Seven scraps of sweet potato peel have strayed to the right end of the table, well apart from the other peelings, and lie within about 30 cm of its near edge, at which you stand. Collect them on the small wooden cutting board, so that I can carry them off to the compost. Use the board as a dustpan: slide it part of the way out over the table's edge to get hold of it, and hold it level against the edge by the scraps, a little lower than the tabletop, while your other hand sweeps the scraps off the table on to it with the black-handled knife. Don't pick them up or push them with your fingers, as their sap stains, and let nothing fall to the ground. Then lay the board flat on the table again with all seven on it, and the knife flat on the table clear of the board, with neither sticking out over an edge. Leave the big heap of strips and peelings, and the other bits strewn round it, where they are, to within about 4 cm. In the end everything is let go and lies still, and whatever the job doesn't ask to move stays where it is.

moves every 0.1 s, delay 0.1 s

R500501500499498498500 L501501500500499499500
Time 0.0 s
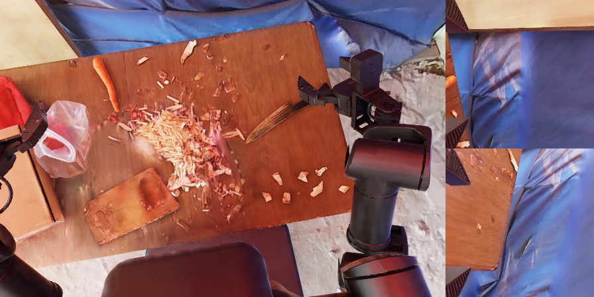C577 R554682345464557573589499545108e573676225 L390654317509528596600498491108e417680195

R500502499499496497500 L502502500500497498500
R501505499498491494491 L505503499499495495500
R501507498497487491491 L508504499499493493500e515503500
R503510498496485488485 L509503500499492492493e518504500
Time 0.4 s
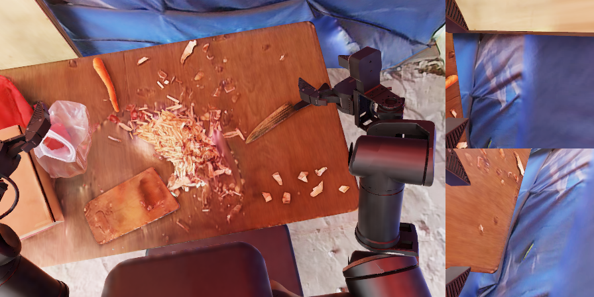C577 R554683345461561569585495552106e579673226 L391655317505528596600493497108e421681196

R502510498495484487488 L510506498499492492493
R503510497495484487485 L511506498499491492491
R503509498496484488490 L512505498499491492493
R503509498496485488486 L515505496498493492493e511501494
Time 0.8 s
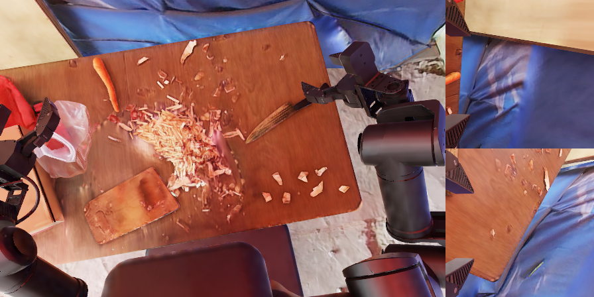C577 R555687344458571556570485570089e593665231 L394658316496530595598482510100e430682197

R503509498495485488490 L515507493497494493500
R502508499495484488486 L514511489495493495494
R503508499496484488490 L517512488494494495500
R503509499496484488486 L521513485493496495494
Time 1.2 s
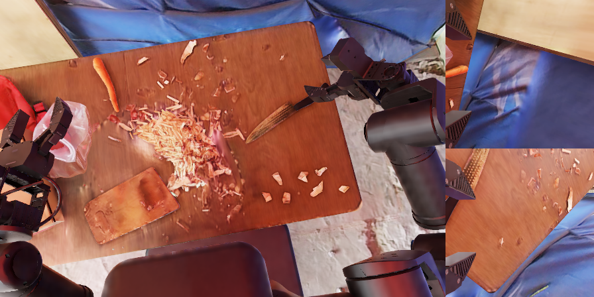C577 R556691343460581543549480585075e604655237 L401661314490535593594472520094e433682193

R503509498496484488490 L522513484493497496500
R503508499496485488487 L523514481492497497494
R504508499496485488491 L528514480491498497500
R503504500498491492494 L518509488494500498500
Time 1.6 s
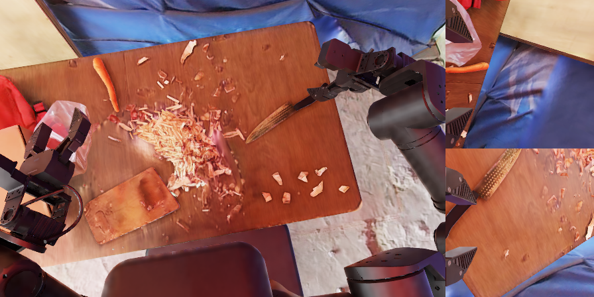C577 R556694342466589529526479594061e609646244 L411666307488545589591469528088e434682188

R503504500498490492491 L517511487494500499500e497498493
R502507498496486490493 L520515482491499498500e497498491
R504508500496485488490 L523520479488500498495
R503507500496485488493 L517523481487499499495
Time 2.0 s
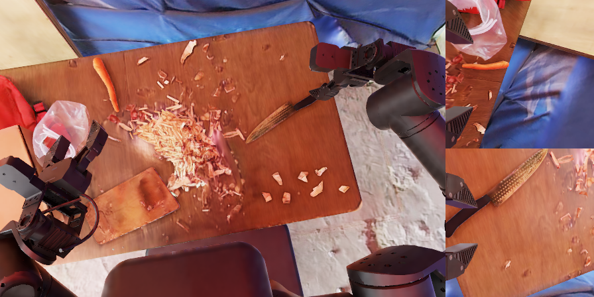C577 R558697341475595519504481598051e610640250 L420673300489557581590471533085e432681184

R502507499496484488493 L511524483487499499494e483498494
R503507500496484489495 L509526483486499498500e469495488
R503507500496485489500 L502532481484499499500
R503507501496485488500 L500534482483500500500
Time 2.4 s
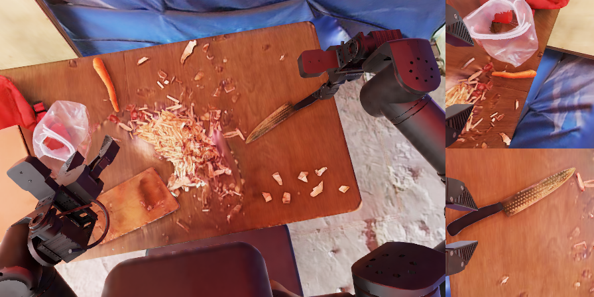C577 R560700341489599509479488597044e608637257 L423683292489572568588476540080e423679183

R501507500496485489500 L493534484483499501500e443483492
R501506500496486490500e494492516 L490534486483499501500e417468489
R500504500498491493500e498490512 L493526487488500501500
R502503500498491493500 L493525487488500501500
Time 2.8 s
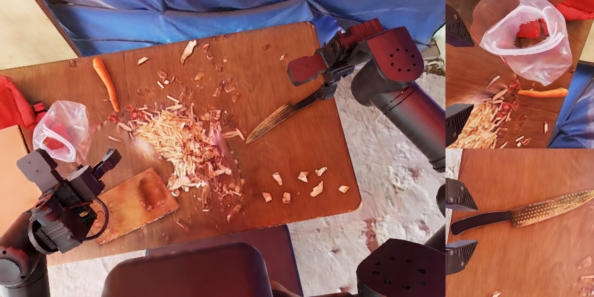C577 R560703340501600504461497592044e605636262 L419694287487585552588485546080e402671181

R503504500497490492500 L492525488487499500500e450468506
R501504500497490493500 L489525489488499502500e453468510
R498502500499494497500 L495515493493500501500
R500502501499496497500e500491506 L497511494494500501500
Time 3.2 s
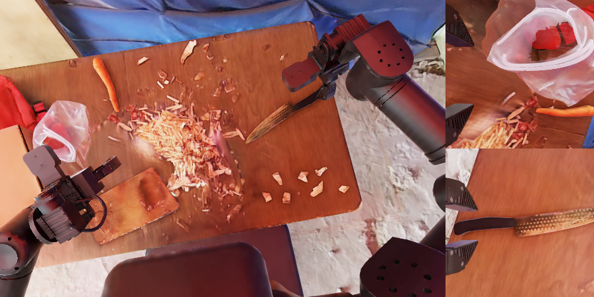C577 R561704340509600501451503587044e603635265 L417702283486591540587492549080e388662182

R501503500499495496500e500490508 L495511495494500500500e482485509
R502501500499495496500 L494512496494500500500e480482509
R502501500499496497500 L495510496495500501500
R501501500499497497500 L497508497496500501500
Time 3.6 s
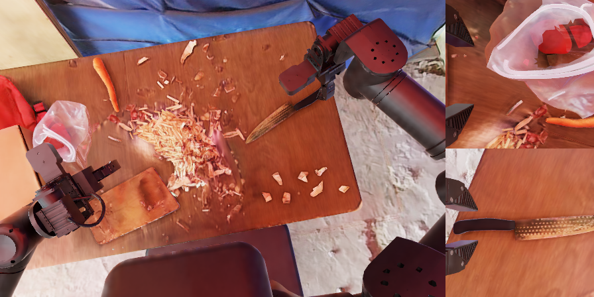C577 R561705340513599501446507584044e603633267 L415706281486594532587496549080e381656185

R499501500499497498500 L497507497497499500500e485484508
R499501500499496498500e500491505 L496506497497499500500e481479509
R500502500499497498500e500490506 L497507496496500501500
R502500501500497497500 L499506497497500501500
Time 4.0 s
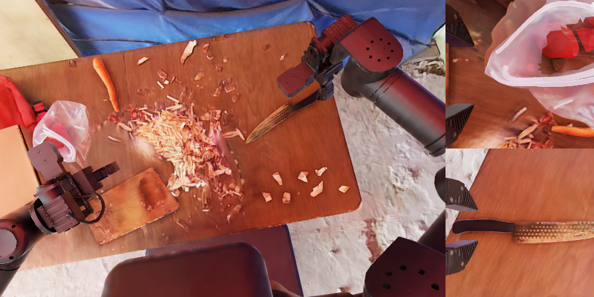C577 R561706340517599500442510581044e602631269 L414709279486595527586499550080e376651187

L498503499e491489506
Le491489505
hold
L502500500
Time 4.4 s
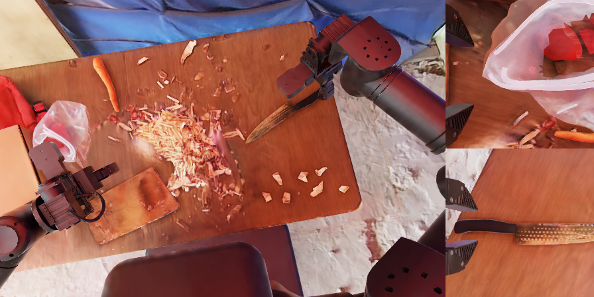C577 R561706340518598500441511580044e602630270 L413710279484595526586500551080e374649189

hold
hold
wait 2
R500506500 L501505500501500500500
R500511500 L501510499503500501500
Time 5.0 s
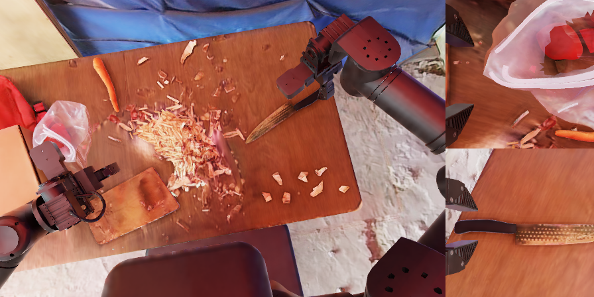C577 R561706340518598501441510580044e602631270 L413710280484595527586500551080e374649188

R500523498 L502524495506501503500e501498488
R499531497 L503534493508501504500e505501482
R500528496 L506529486504501503500
R500520497 L506519485501500502500
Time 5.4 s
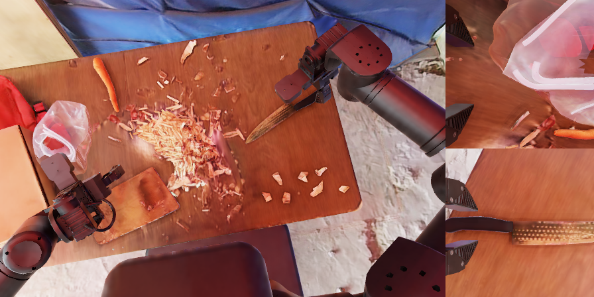C577 R561714340518598501441510580044e601633270 L413718280480591536587499550080e375649184

R500513499e499498503 L505508482500497501500
R499509498e499496503 L506504475499495499500
R501503500500501500462 L505502469498492498500
R502500501500501500462 L503503465497490498500
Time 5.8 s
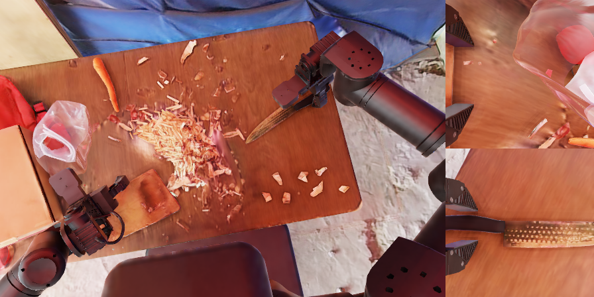C577 R561719339518598500440511580040e600633270 L415721272477591535584500555080e378650178

R502500501500501500465 L503502465497489498500
R501500501500501500478 L504502465497490499500
R501500500500501500478 L506502467498490499500
R501500500500501500478 L508502467498490498500
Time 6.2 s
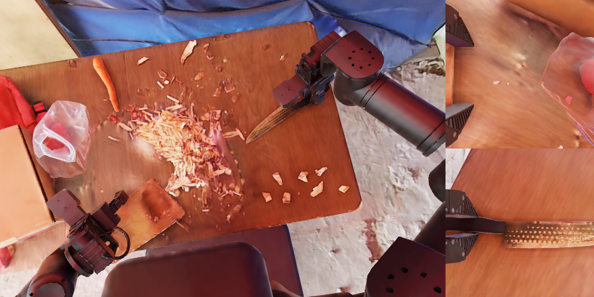C577 R561719340518598500441511580023e600633270 L416722260474592530575500567080e382649169

R501493500 L509500468497491497500
R500486500 L507498470497492498500
R500474502e507485501 L503485482499495498500
R500466502501501502490e509481501 L501473492500499497500
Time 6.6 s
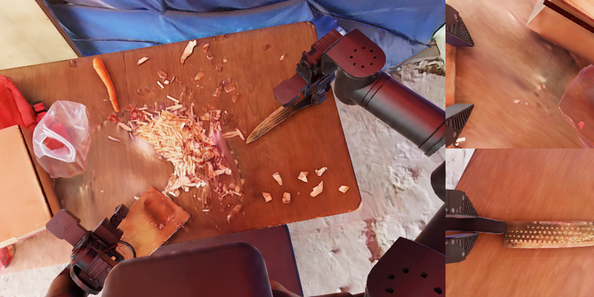C577 R561715339518598499441512580023e601631270 L419720248474594524565499576080e385645160

R501467502501504503490 L498474494506501494495
R501474500501507505490 L498483489509502490495e488440471
R500483498501511509490 L497493477509502487492e497425463
R500489496502514511490 L495494476510501487494
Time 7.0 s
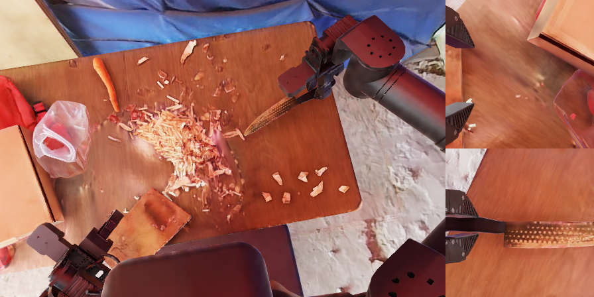C577 R560705339512599499446508584023e605626269 L420712247486593535566483573076e383630153

R501494494502515511490 L494497471510501487492
R500496493501515512490 L494497472510501487494
R501496493501516512490 L492500470509501487493
R502496493501516512490 L492500471510501487495
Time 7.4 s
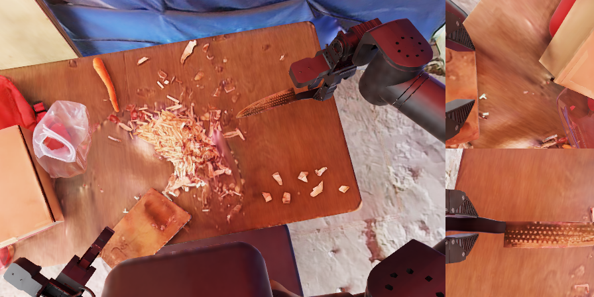C577 R559702337495600500464498593023e610623263 L421709239506585552561455566067e388603142

R501496493501516512490 L492501470510501488493
R502496493501516512490 L493502470511501488494
R502496493501516512490 L494502470511501487493
R503496493500516512490 L494504469511500487495
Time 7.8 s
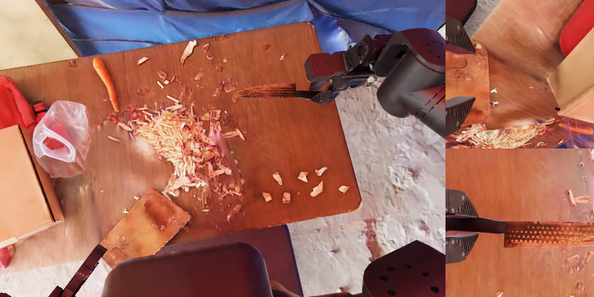C577 R559700334477597504487492599023e616619256 L420707230523570567551432553060e394592139

R503496493500516511490 L495506471511500487494e507512492
R503496493501516511490 L497507473511500487495e506521492
R503498495501509506490 L498509477512500487495
R504500497 L501513478512501486500
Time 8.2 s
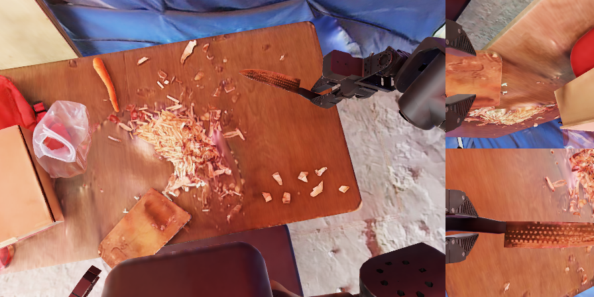C577 R559699332463592511509491599023e620612250 L420707220535551579536415538054e396597137

L504516481513502486500
L505519483513501486500
L506520486511501487500
L506519490509501490500
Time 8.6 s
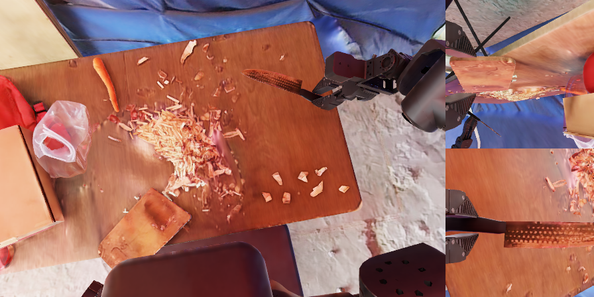C577 R559699331463592512510492599023e621611249 L422712213544526586518404520052e396614137

L505516493508501492500
L503510496504501495500
L502509496503501496500
L502507495504501496500
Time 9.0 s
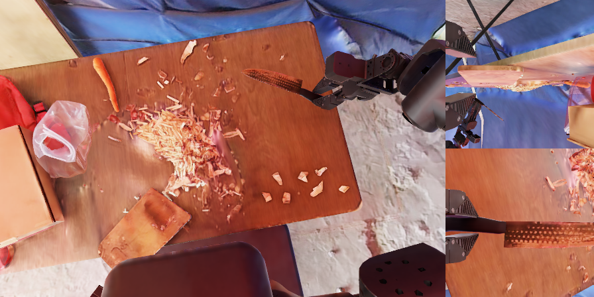C577 R559699331463592512510491599023e621611249 L424717210548511587508401509052e398628139

L502509496504501496500
L503508496503500496500
L503507496503500496500
L503507496503501496500
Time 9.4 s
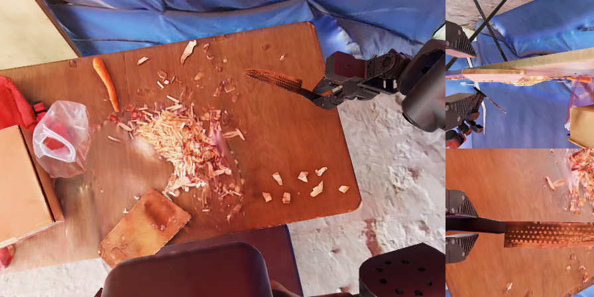C577 R559699331463592512510491599023e621611249 L425719209548505587503400504052e399633140

L501506497503501497500
L501504499
L501502499
hold
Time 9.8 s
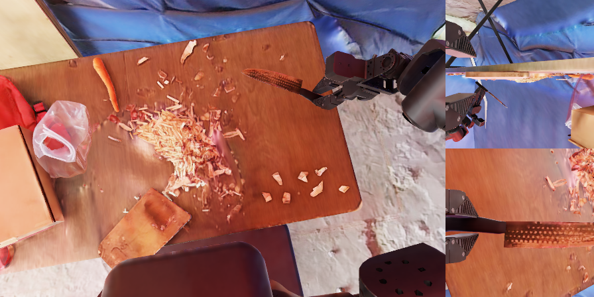C577 R559699331463592512510491599023e621611249 L425720208549500587499400500052e400638141

hold
R498500500499502501490 L502501503
R496500501498504502490 L505501507
R491500502496509504490 L510500516500500500491
R486499504494512505490 L514499523500500500491
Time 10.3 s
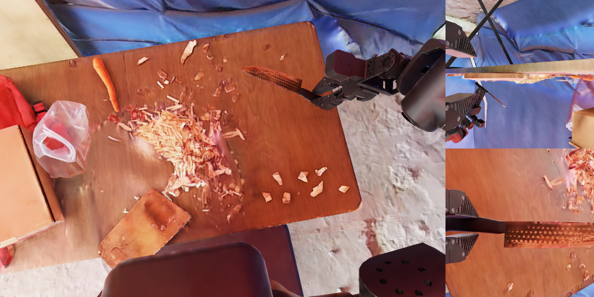C577 R558699331461591511517495598023e620612250 L427721211549501587500400501050e401639141

R484498505493514506490 L517498527500501499487
R482497506494515507490 L518498528501501499491
R483498506494516507490 L516498527501500500483
R483498506493516507490 L515498524501500500487
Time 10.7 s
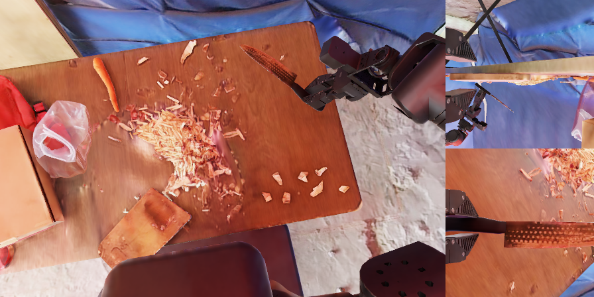C577 R552699332456589511535505593023e618616253 L433721221550501587500400501037e401640142

R483498506493515507490 L509498514500500500465
R482497506493515507490 L503499505500500500471
R483498505493515507490 L500500500500500500481
R483498505493515507490 L499501499500500500490
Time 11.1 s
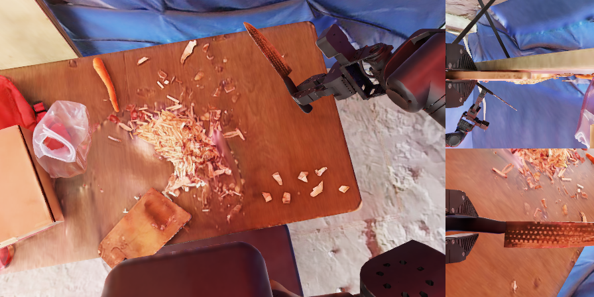C577 R544698334450585513556520580023e615620257 L436720226550500587499400501011e402641142

R484499505493516506490 L499500499500500500490
R483500504492516507490 L499500499500501500490
R482500502492515507490 L499486498500502500490
R483500501493515507490e492519501 L499472497500504500490
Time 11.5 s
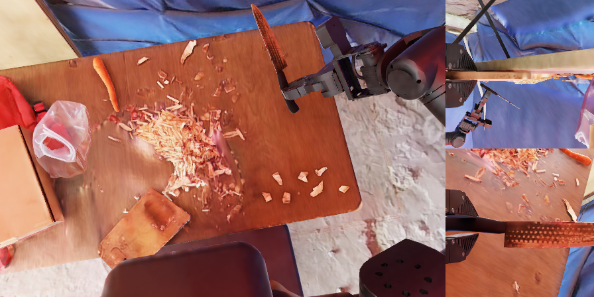C577 R539697336446583516569532565023e613624259 L436720225550501586499400501011e401640142

R482500497493515507490e496518496 L511469496500507500490
R481501492492515508490 L522474497501509500490e495481495
R484501489494513507490 L532485497501509499490e503493495
R487502487495511505490 L534493499501508499490
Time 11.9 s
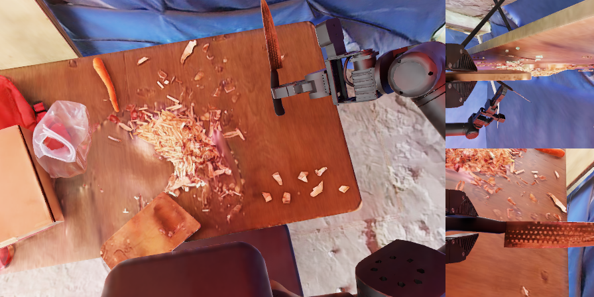C577 R531697334442579520577544546023e612630257 L442711224559501581500400502011e398633141

R488502485495510504490 L537496499501508499490
R492502490497506503490 L525495501501505499490
R492502487497506503490 L526495501501505499490
R490500484497508504490 L532497500501507499490
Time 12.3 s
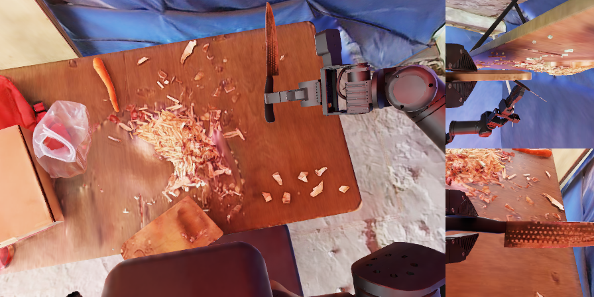C577 R527697330441577525580551531023e615629252 L455711223567502574501400502011e399634140

R487501479496509505490 L539496500501508498490
R492503484496506503490 L527496501501505499490
R491503482496506503490 L527496501501505499490
R489501481497508504490 L532497500501506499490
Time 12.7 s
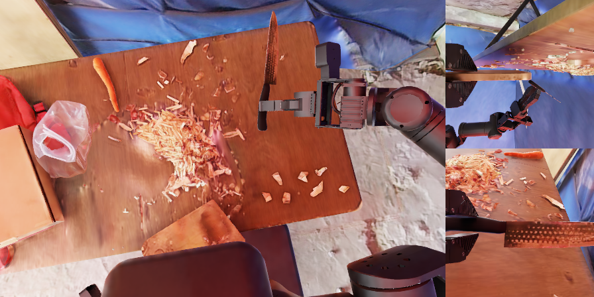C577 R523697325440575527580556521023e617627248 L466711223573502568501400502011e400637141

R487502474496509504490 L538496500501507499490
R491504479497506502490 L527496501501505499490e510508498
R491504480497505503490 L527496501501505498490e512509498
R490503481496508504490 L531497502501505499490
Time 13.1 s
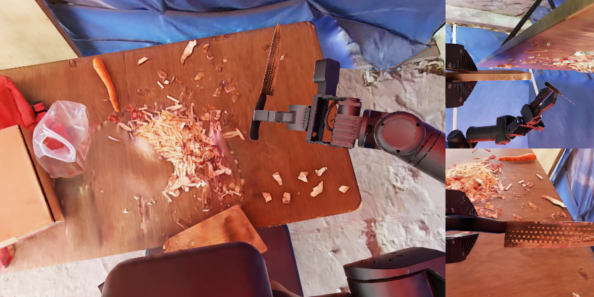C577 R520697318440573532579561510023e620624245 L479711222579502562501400502011e403641141

R489503476495509505490e504497490 L537496502501506499490
R491503481497506503490 L527495501501504499490
R493505482497506503490 L527496501501504499490
R491504483497508505490 L532498501501504499490
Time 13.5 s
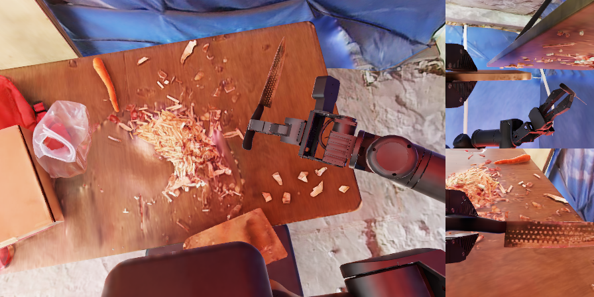C577 R517698311440572535576565498023e621622241 L491711222583502556501400502011e407645142

R489506478496509505490 L538497501501505498490
R492505483497506504490 L527498501500503498490
R492505483497506504490 L527499500500503499490
R493506484497508505490 L532500499500504499490
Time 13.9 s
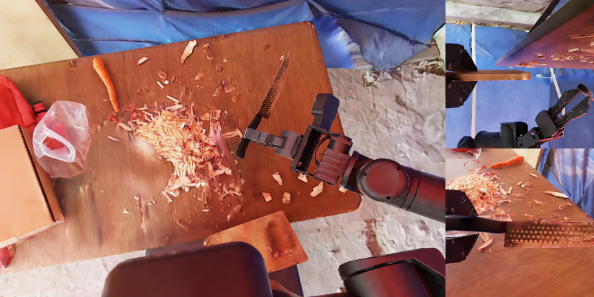C577 R514699305440570540572569488023e622624238 L503712222586502551501400502011e412650143

R490507479495509506490 L538498499501504498490
R493506484496506504490 L526498501e518509501
R493506485497507504490 L527499501500503499490
R493506486497509505490 L532500500500504499490
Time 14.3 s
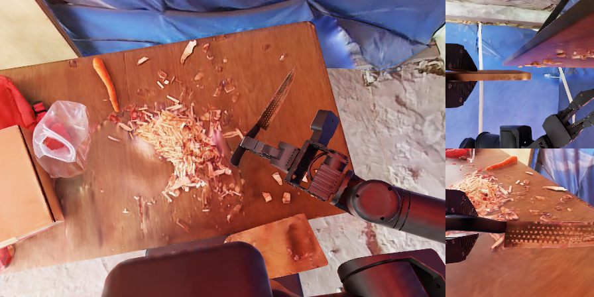C577 R512701300441568545565572477023e621630233 L516713222589501546501400502011e419655144

R490509480496509506490 L537499500500504499490
R493506486497506504490 L527498500
R493507484496507505490 L526500500500503499490
R493506484497510506490 L532503500501503499490
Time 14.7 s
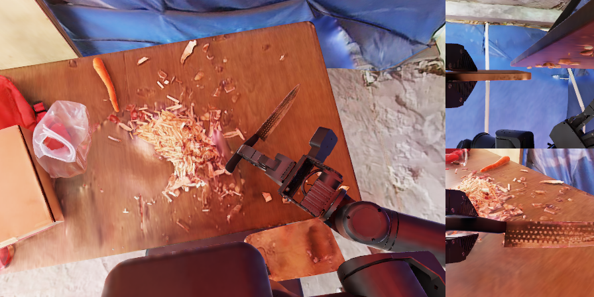C577 R510703295442566548558574467023e619636227 L527713222590502543501400502011e425659146

R491509480496510506490 L535502500501503499490
R490509479495511506490 L529506501500502499490
R491508480496511506490 L522510502e509515515
R490508481496509506490 L517511502500502499490e505514516
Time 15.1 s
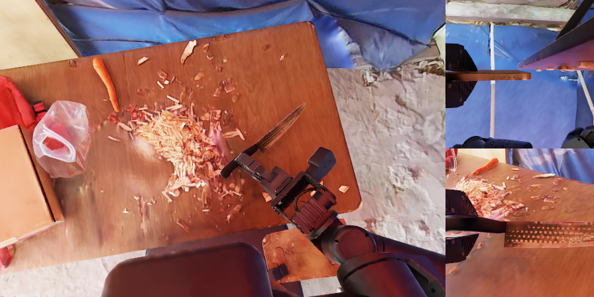C577 R508706289445564554547577456023e615644217 L539717223592502540501400502011e432663150

R493506487497505504490 L511506500
R495505490498505503490 L508505500
R496504492498506503490e489508480 L507505501
R495505490498505503490 L506506501e498508511
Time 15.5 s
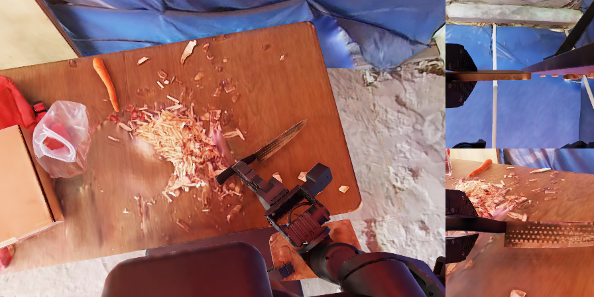C577 R506708284447563557538577449023e611649208 L543721223593502538501400502011e433667154

R496504492498504503490 L504505502e495508512
R496503492498504503490 L505505499
R496503493499504502490 L505504500
R496503493499503502490 L505503501
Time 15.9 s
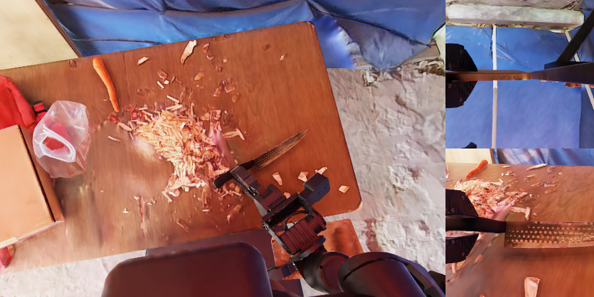C577 R505709282449563559533577445023e608651203 L545724223593502538501400502011e433669157

R496503493499502502490 L504502502
R497501496 L502500501e496504507
R498501498 L501497501e494503506
L501497499
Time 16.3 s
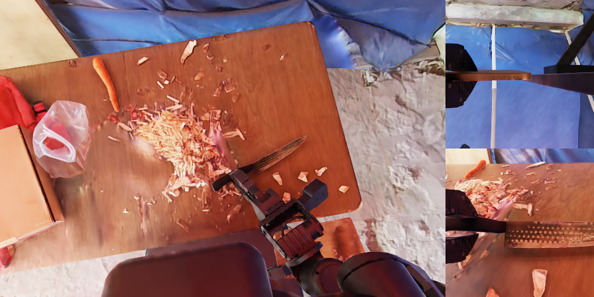C577 R504710280449563559531577444023e606652201 L546725224592501538501400502011e434670159

L501497499
L500498500
L500498501
L500498501
L501498500
L501498500
L500498500
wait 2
L501498500
R500502500 L500498502
R500504500 L500498504
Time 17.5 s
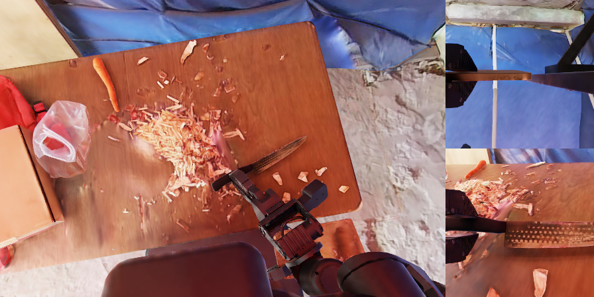C577 R504710280449563559530577444023e606652201 L546725223592501538501400502011e433671160

R501508500 L499497507
R500511501 L499497510
R501511497 L498498513e493506512
R501508493 L497498514501500499490e491507514
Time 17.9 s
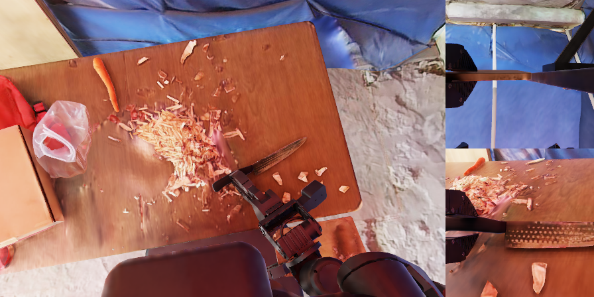C577 R504714280449562559530577444023e606651200 L545724227592501538500400502011e432672161

R502505485 L499498507
R503503480 L501498502
R504502478
R503502478
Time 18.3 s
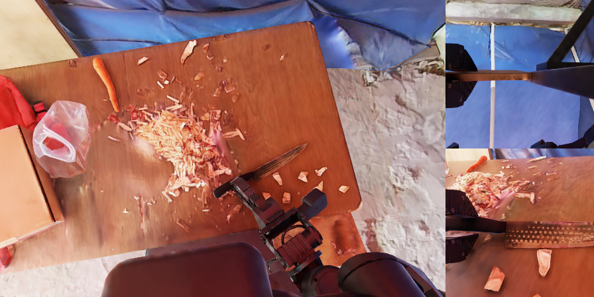C577 R505715275449562559530578445023e607650198 L545724228593500538500400501011e430673164

R505501479
R507501480 Le494503506
R510501481499500500490 Le493503507
R511501481e508482490
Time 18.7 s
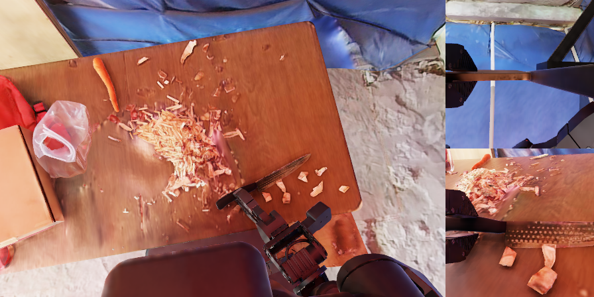C577 R507715268449562559530578444023e609645195 L545724228593500538499400501011e430673164

R512501481499501500490e507482490
R512502481
R512502481
R512501481
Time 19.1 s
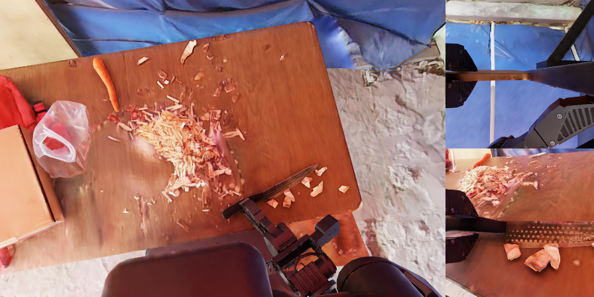C577 R512715261449562560529578444023e612639192 L545724228593500538499400501011e429674165

R511501483499502500490
R510501486499504500490 Le495502505
R508502490499508500490 Le494502506
R506502493499511500490
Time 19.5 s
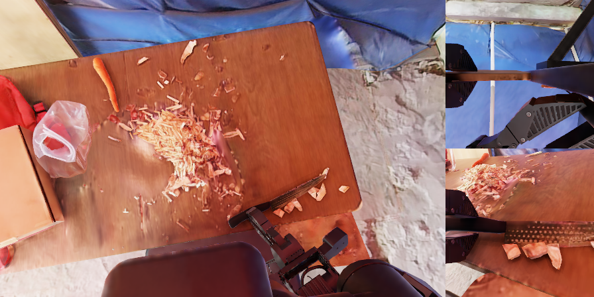C577 R516715255453562563525578442023e612635188 L545724228593500538499400501011e428674166

R505501494499512500490
R505501494499512500490
R505501494499512500490
R505501495500512500490
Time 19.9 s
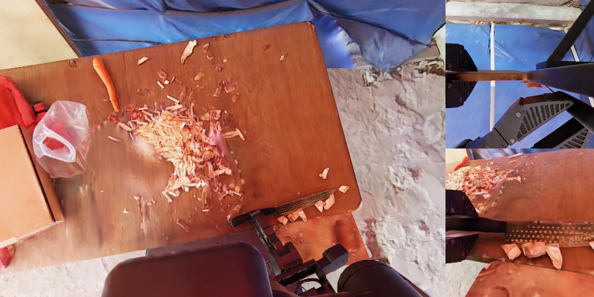C577 R518715254463562569517577439023e606636179 L545724228593500538500400501011e427674167

R505501495500511500490
R505501495499511500490
R505503491499508500490e482495481
R504505488499505500490e489493486 Le495502505
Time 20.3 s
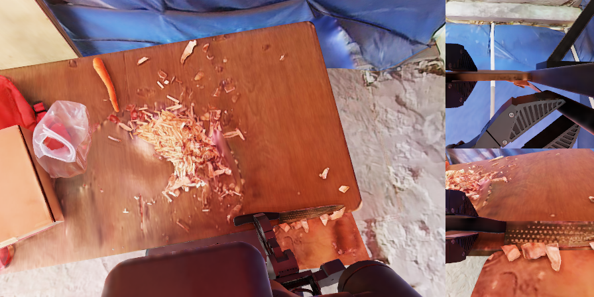C577 R520715252474562574506578437023e598636170 L545724228593500538500400501011e427674167

R505505483 Le495502506
R505502481
R503501485
R501498493
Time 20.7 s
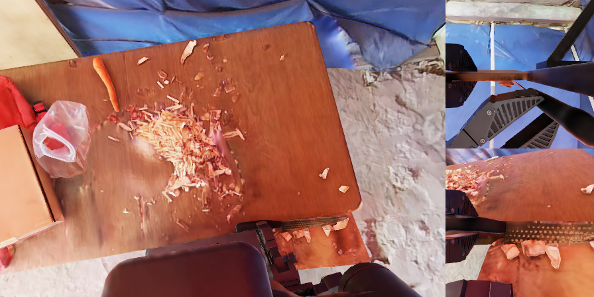C577 R522716247476562575505577437023e596633167 L545724228593500538499400501011e426675168

R501494498
R501490501
R501490502
R500491503
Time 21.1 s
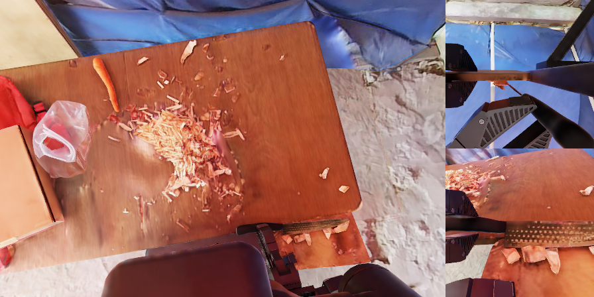C577 R522714247476563574505577437023e597631167 L545724228593500538500400501011e426675168

R500493502
R501493502
R501493502
R501492502 Le496501505
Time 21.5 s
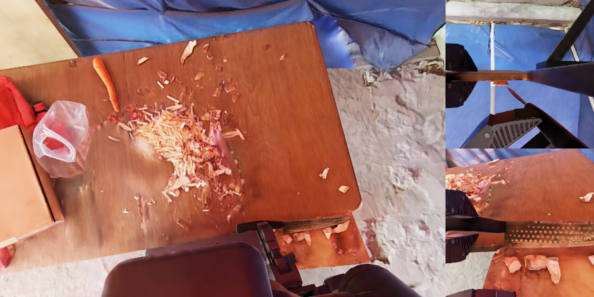C577 R522711248476563574505577437023e597630166 L545724228593500538500400501011e426675168

R500495501 Le496502505
hold
hold
hold
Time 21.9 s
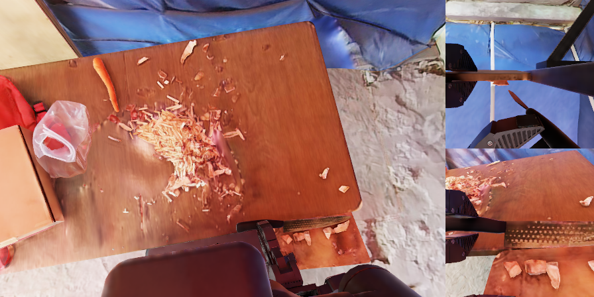C577 R522709248476563574505577437023e597630167 L545724228593500538499400501011e425675170

hold
R503500507501501500490 L501501498
R506499514 L502501497
R510498527501503501490 L504501496
R513497535502504501490 L507500496500499500490
R512496536503504501490 L507500496
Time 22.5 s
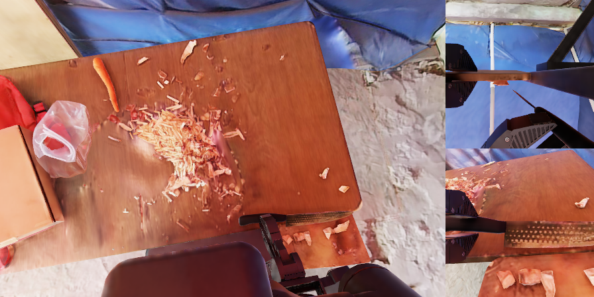C577 R524709254477563575503577436023e598632168 L546725228592500538500400501011e426675169

R511496536502504501490 L507499497
R511497538502504501490 L507499498
R511496541503505501490e491519506 L507499498
R511497541502505500490e488522505 L507500499
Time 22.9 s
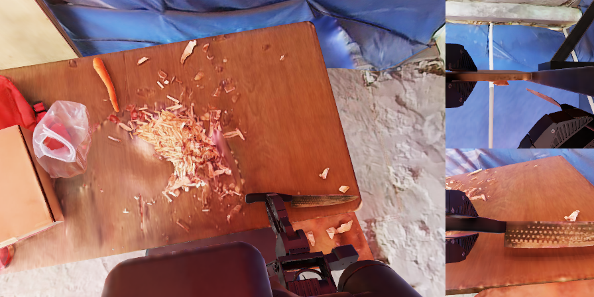C577 R528709268481562576498578437023e597639172 L548724228592500539500400501011e428676169

R510498540502504500490 L507500500
R509497541502504500490 L507499501
R508498541501504500490 L505499501e500503507
R508498542502504500490 L504500502e499503508
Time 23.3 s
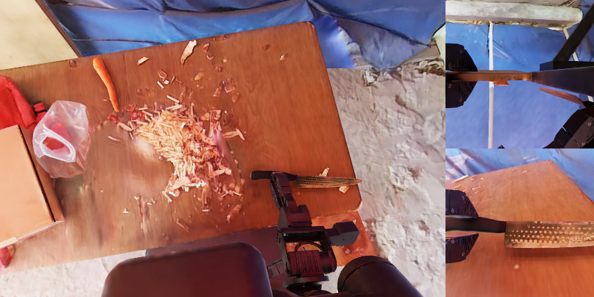C577 R532709282485562577494578437023e593648176 L550724229592500539500400501011e430676170

R508498541502504500490 L503500502
R508500540502504500490e484525517 L502500502
R508501541502504500490e483524518 L502499501
R507501530501503500490
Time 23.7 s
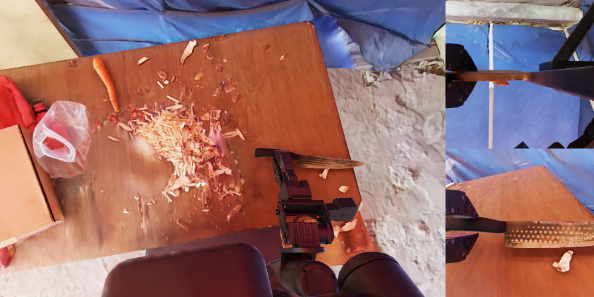C577 R534710297490561579491578438023e588657182 L551724229592500539500400501011e429677172

R504504515
R501510504
R501512495
R502508491 Le497502505
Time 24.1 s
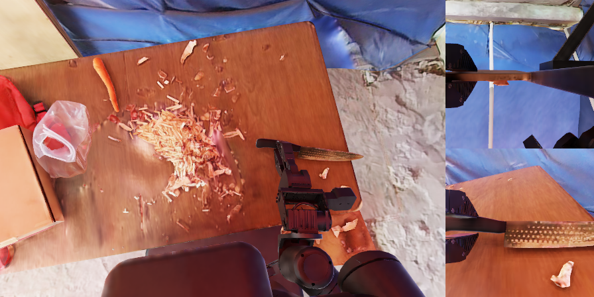C577 R536713302491560579490579439023e586661185 L551724229592500539500400501011e429677172

R503506484 Le496502506
R503504480
R501502478
R500501478
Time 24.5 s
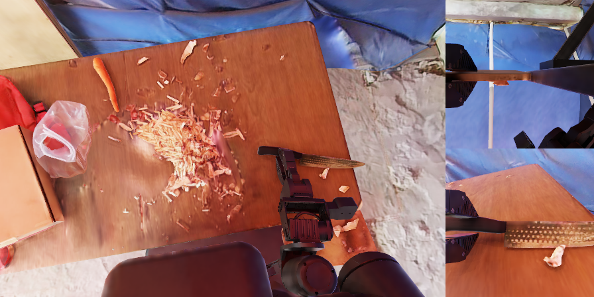C577 R537714296491560580490579440023e587657181 L552724229592500539500400501011e429677173

R500501479
R500501479e498485482
R499501478e498484482
R499502478
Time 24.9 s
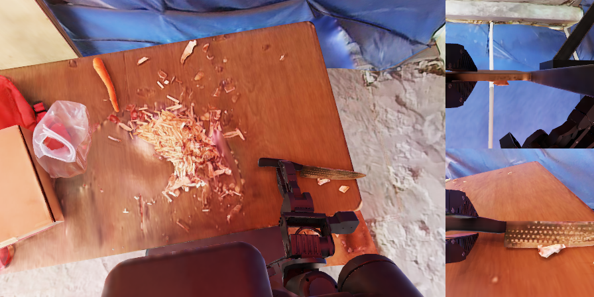C577 R537714288491560580490579439023e588651175 L551724229592500539500400501011e429677173

R499502479
R499501479
R499501478 Le497502505
R499501478 Le496502506
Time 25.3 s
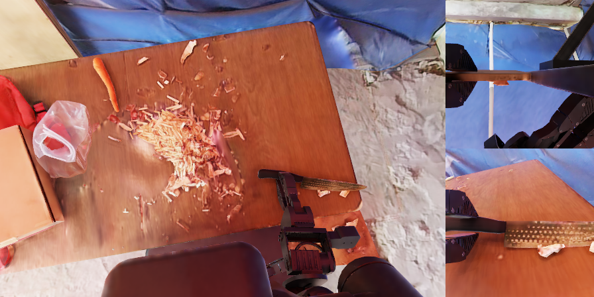C577 R537715279491560580490579440023e588645169 L551724229592500539500400501011e428677174

R499502478
R499501478
R498501478499496500490
R498501478499494500490
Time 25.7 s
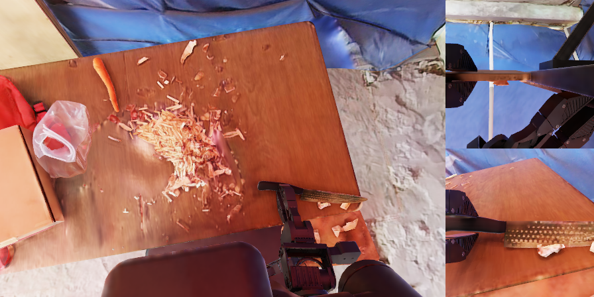C577 R536715271490560579491579439023e591638166 L551724229592500539500400501011e428678175

R499501479500493500490e517476498
R499501479500492500490
R500502478499492500490
R499501478499492500490
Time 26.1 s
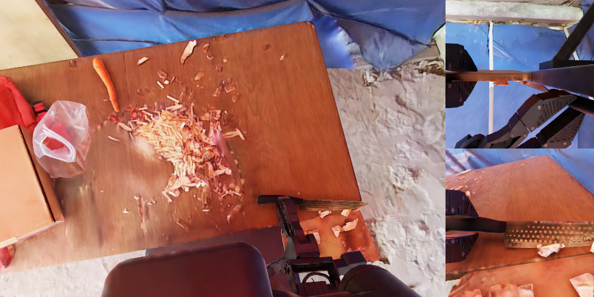C577 R536715264483560578496579439023e597630166 L551724229592500539500400501011e428678175

R499501478499493500490
R499501479500493499490
R501504481500495499490
R502506481
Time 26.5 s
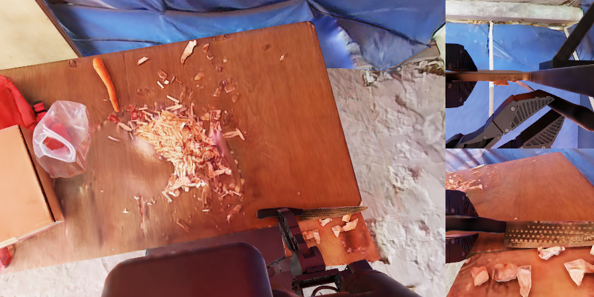C577 R536715256476560576502579439023e602623168 L551724229592500539500400501011e427678175

R502504483e499488495 Le497501505
R502501484 Le497502506
R502491493
R500484501
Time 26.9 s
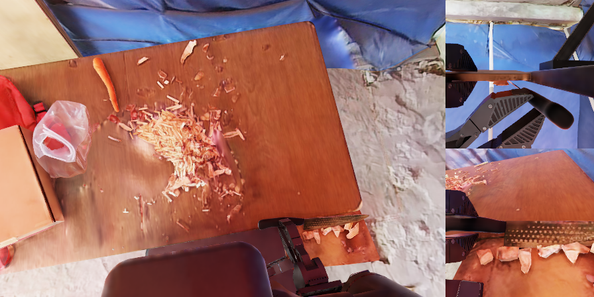C577 R536715250475560576503579438023e603619168 L551724229592500539500400501011e427678176

R500486504
R500489505
R500489506
R499489508
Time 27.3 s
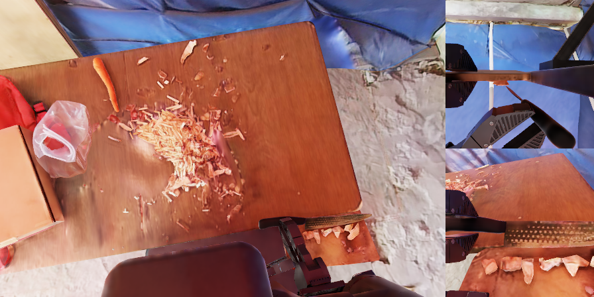C577 R536709251475560576503579438023e604616168 L551724229592500539500400501011e427678176

R500492506
R500493505
R500493505
R500493505
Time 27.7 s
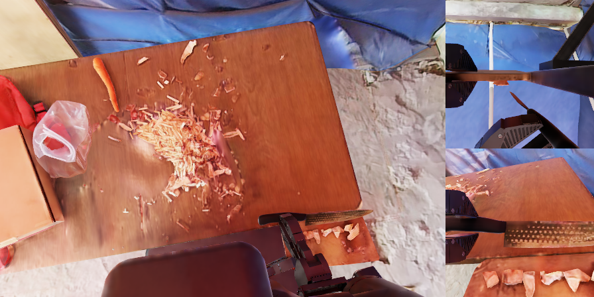C577 R536707253475560576503579438023e604615168 L551724229592500539500400501011e427678176

R500493505e498495497
R500495504e497495497
R500497502
hold
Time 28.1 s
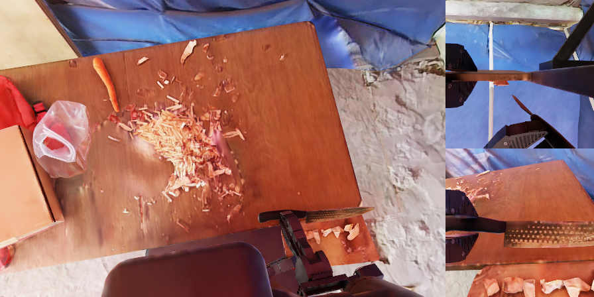C577 R536705254475560576503579438023e604614167 L551724229592500539500400501011e427678176

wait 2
R497501506499499500490
R495502512499497500490
R490500526499495499490
R486502533498493499490
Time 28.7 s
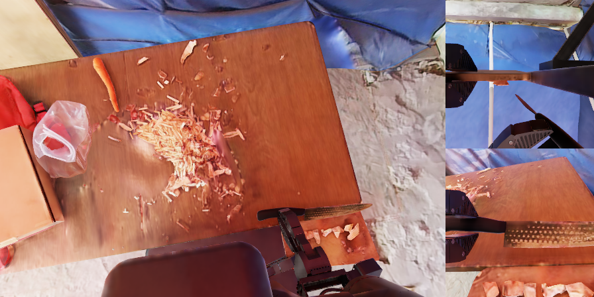C577 R534706257473563573505577436023e604617168 L551724229592500539500400501011e427678176

R487498533500494500490
R487499533499494499490 L500499500
R485501534498493498490e495538515 L500499499
R486498537500493499490e495538517 L500499499
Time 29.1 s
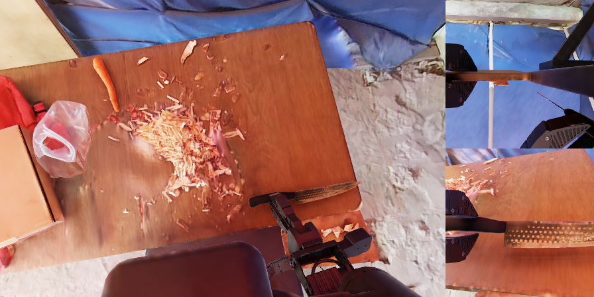C577 R529708267468567567513573433023e605629174 L551724229592500539500400501011e426678176

R488499538499494499490 L499491498
R488501539497493498490 L497484496500500501490
R489498536499493498490 L498482495
R491497538499492498490 L498478494500499501490
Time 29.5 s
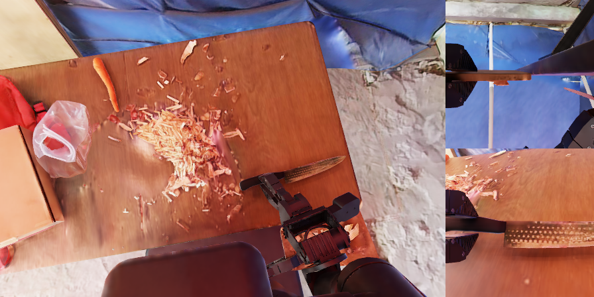C577 R523709280463571560521569431023e603644183 L550721229592501539501400501011e424677175

R492501538496490497490 L497474492
R496497533499493497490 L498479493
R499496534499492497490e501516535 L496481502500500501490
R498501532495489496490e502515545 L493482509500500504490
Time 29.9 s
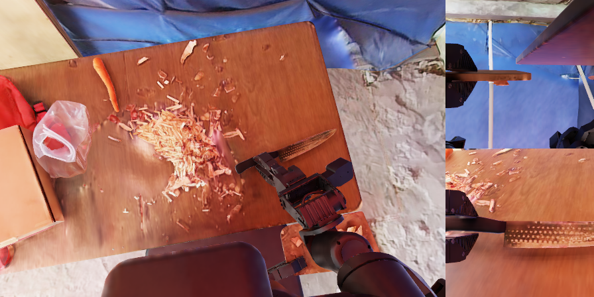C577 R520710291459576551532564430023e604653199 L549713228592502540502400501011e419675172

R506497542496488495490 L491481520500500503490
R507495540496488495490 L490484530500500503490
R508495529498493496490 L492491525
R507495526497493496490 L492491526501500502490
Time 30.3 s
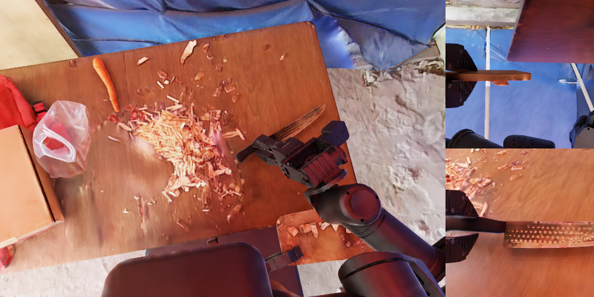C577 R521710304457582537547555431023e606656218 L544706237591507540508400501011e413674175

R507499524494489495490 L491493527499500504490
R508496526497492496490 L490493527500499503490
R508496527497492496490 L491491528501500502490
R507499526494489495490 L491494530500501504490
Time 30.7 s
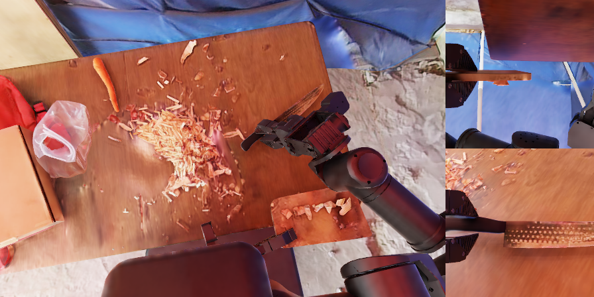C577 R522710310457587524559547434022e606655232 L542705245591512539512401503011e411675179

R508497525497493496490 L492495527501499503490e499502506
R508496527497492496490 L494496526501499502490e502502505
R508499526493488495490 L494501526
R509504530495491496490 L493504533500500502490
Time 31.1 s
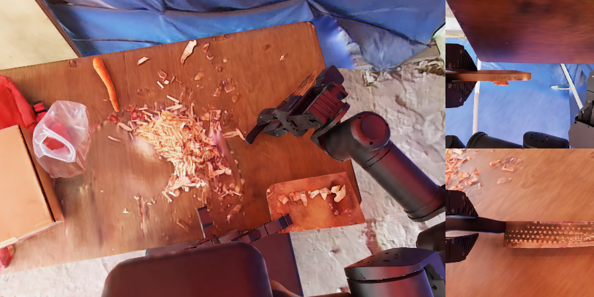C577 R525711317461591512570538439022e603653243 L539703254591515539515401503011e410676182

R504511524497494498490 L494508534
R501519509498497499490e495495516 L496511524500500502490
R500519504e500495508 L497511518
R502515501 L499510508
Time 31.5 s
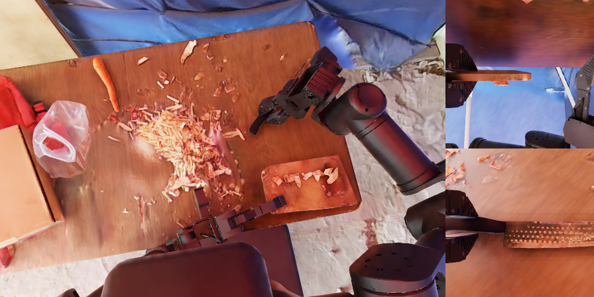C577 R526716324462592506575534444022e599652253 L536706265590517539517401503011e410677189

R502511501 L499510504
R500504501 L500507501
R501503500 L500503501
R501503499
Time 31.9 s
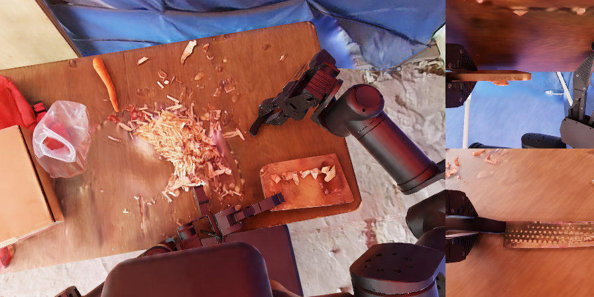C577 R526719325463593506575534444022e599652254 L536709267590517540517402503011e411678190

R501503499
R501503499499500499525 L501500500500500501514
R501503499499500499525 L502500501500500502500
R501502499499500500522 L503500501499500505520
R501501500500500500510 L503502501499500507513
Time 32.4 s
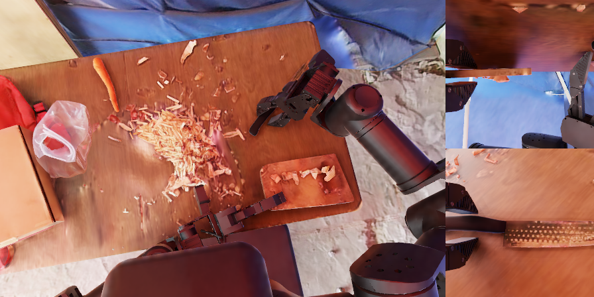C577 R526719325463593506576534444040e599652254 L536709267590519539519402503022e411678190

R501502500 L504503501499500509521
R501502499e504494503 L505507500498500512516e508502497
R503498499e506492503 L503507499498500513521e508502497
R505495498 L500506500498500513514
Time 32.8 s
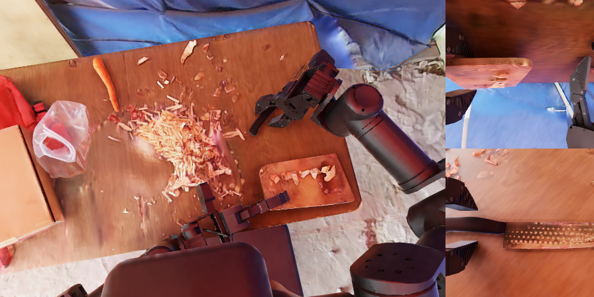C577 R526719325463593506576534444045e600650254 L538711268585535539535407506046e413678190

R507483499 L495507499498500512513
R509472500 L492505499499500510508
R508465502 L487504497499500507505
R505463502 L483504497500500504500
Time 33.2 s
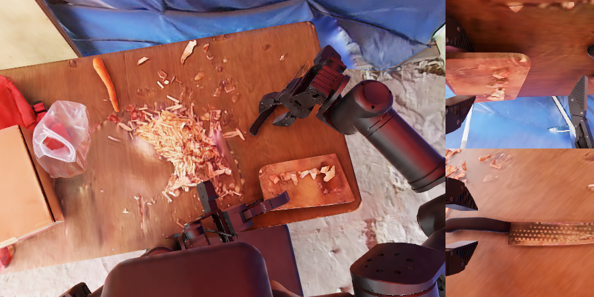C577 R528712324463593505576533444045e603647254 L536713267580546538547412508058e413678190

R502471502 L486504498
R501484503e507486505 L484503497
R501496501e507487505 L479501496499500502500
R502499501 L478493496499500499500
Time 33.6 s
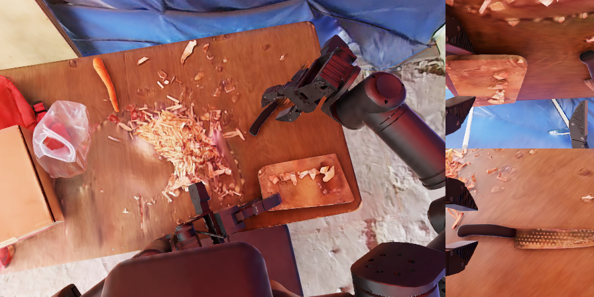C577 R529703324463593506576534444045e605643255 L528713266579548538549413508060e408676189

L482484497500500495500e484491489
L487487497500500496500e489493489
L489491497500499497500
L492492498500500497500
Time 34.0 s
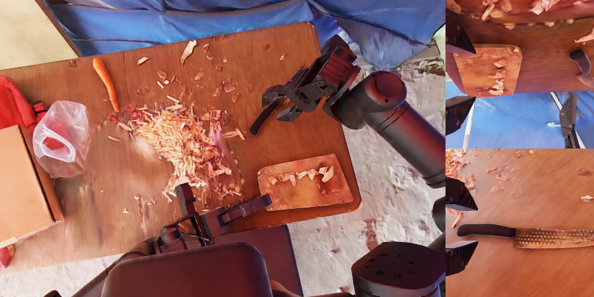C577 R529703324463593506576534444045e606641256 L524706265582542538543410507060e403673186

Re503492503 L492494498499500498500
Re504492503 L493495499500500498500
L495496498
L495499499499499499500
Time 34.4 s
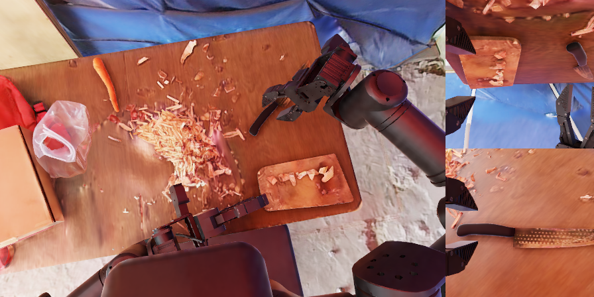C577 R529702324463593506576534444045e607640256 L522702265584538538539408506060e400672185

L495498499
L494498499500500499500
L495499499
L496503499
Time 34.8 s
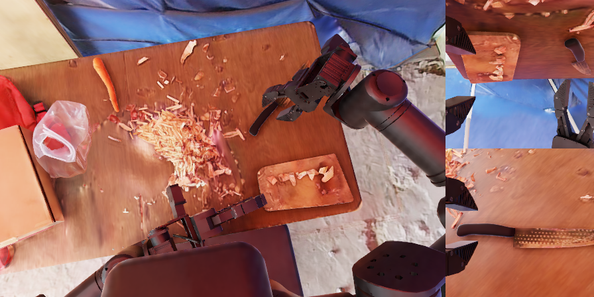C577 R529702324463593506576534444045e607640257 L521699265585535539536407505060e398671184

L498504498
L499505499
L498505499
L498505499
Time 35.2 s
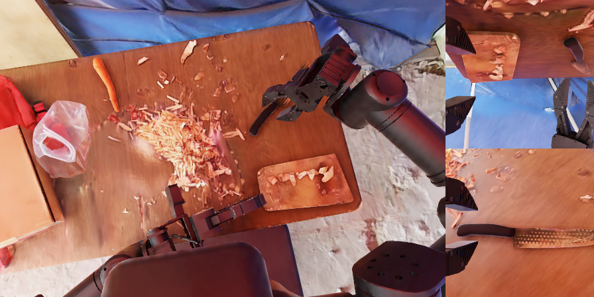C577 R529702324463593506576534444045e607640257 L521699265585535539536407505060e398670184

L499505499
L498505499
L498505499
L499505499
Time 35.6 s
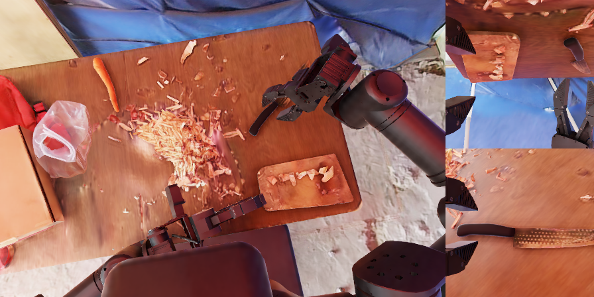C577 R529702324463593506576534444045e607640257 L521699265585535539536407505060e398670184

L498505499
L498505499
L499505499
L498505499
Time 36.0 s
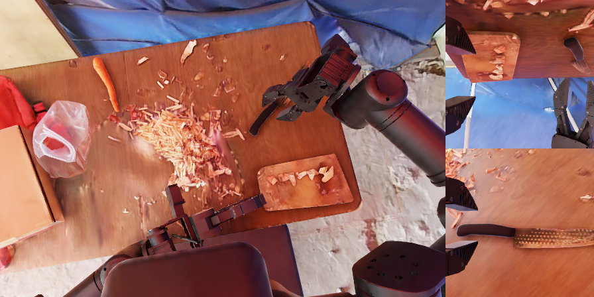C577 R529702324463593506576534444045e607640257 L521699265585535539536407505060e398670184

L498505499
L499505499
L498505499
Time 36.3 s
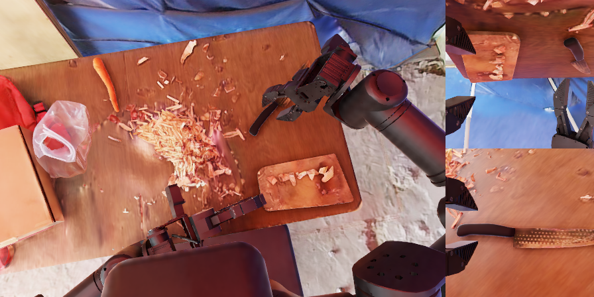C577 R529702324463593506576534444045e607640257 L521699265585535539536407505060e398670184

L498505499
L499505499
L498505499
L498505499
L499505499
L498505499
L498505499
done
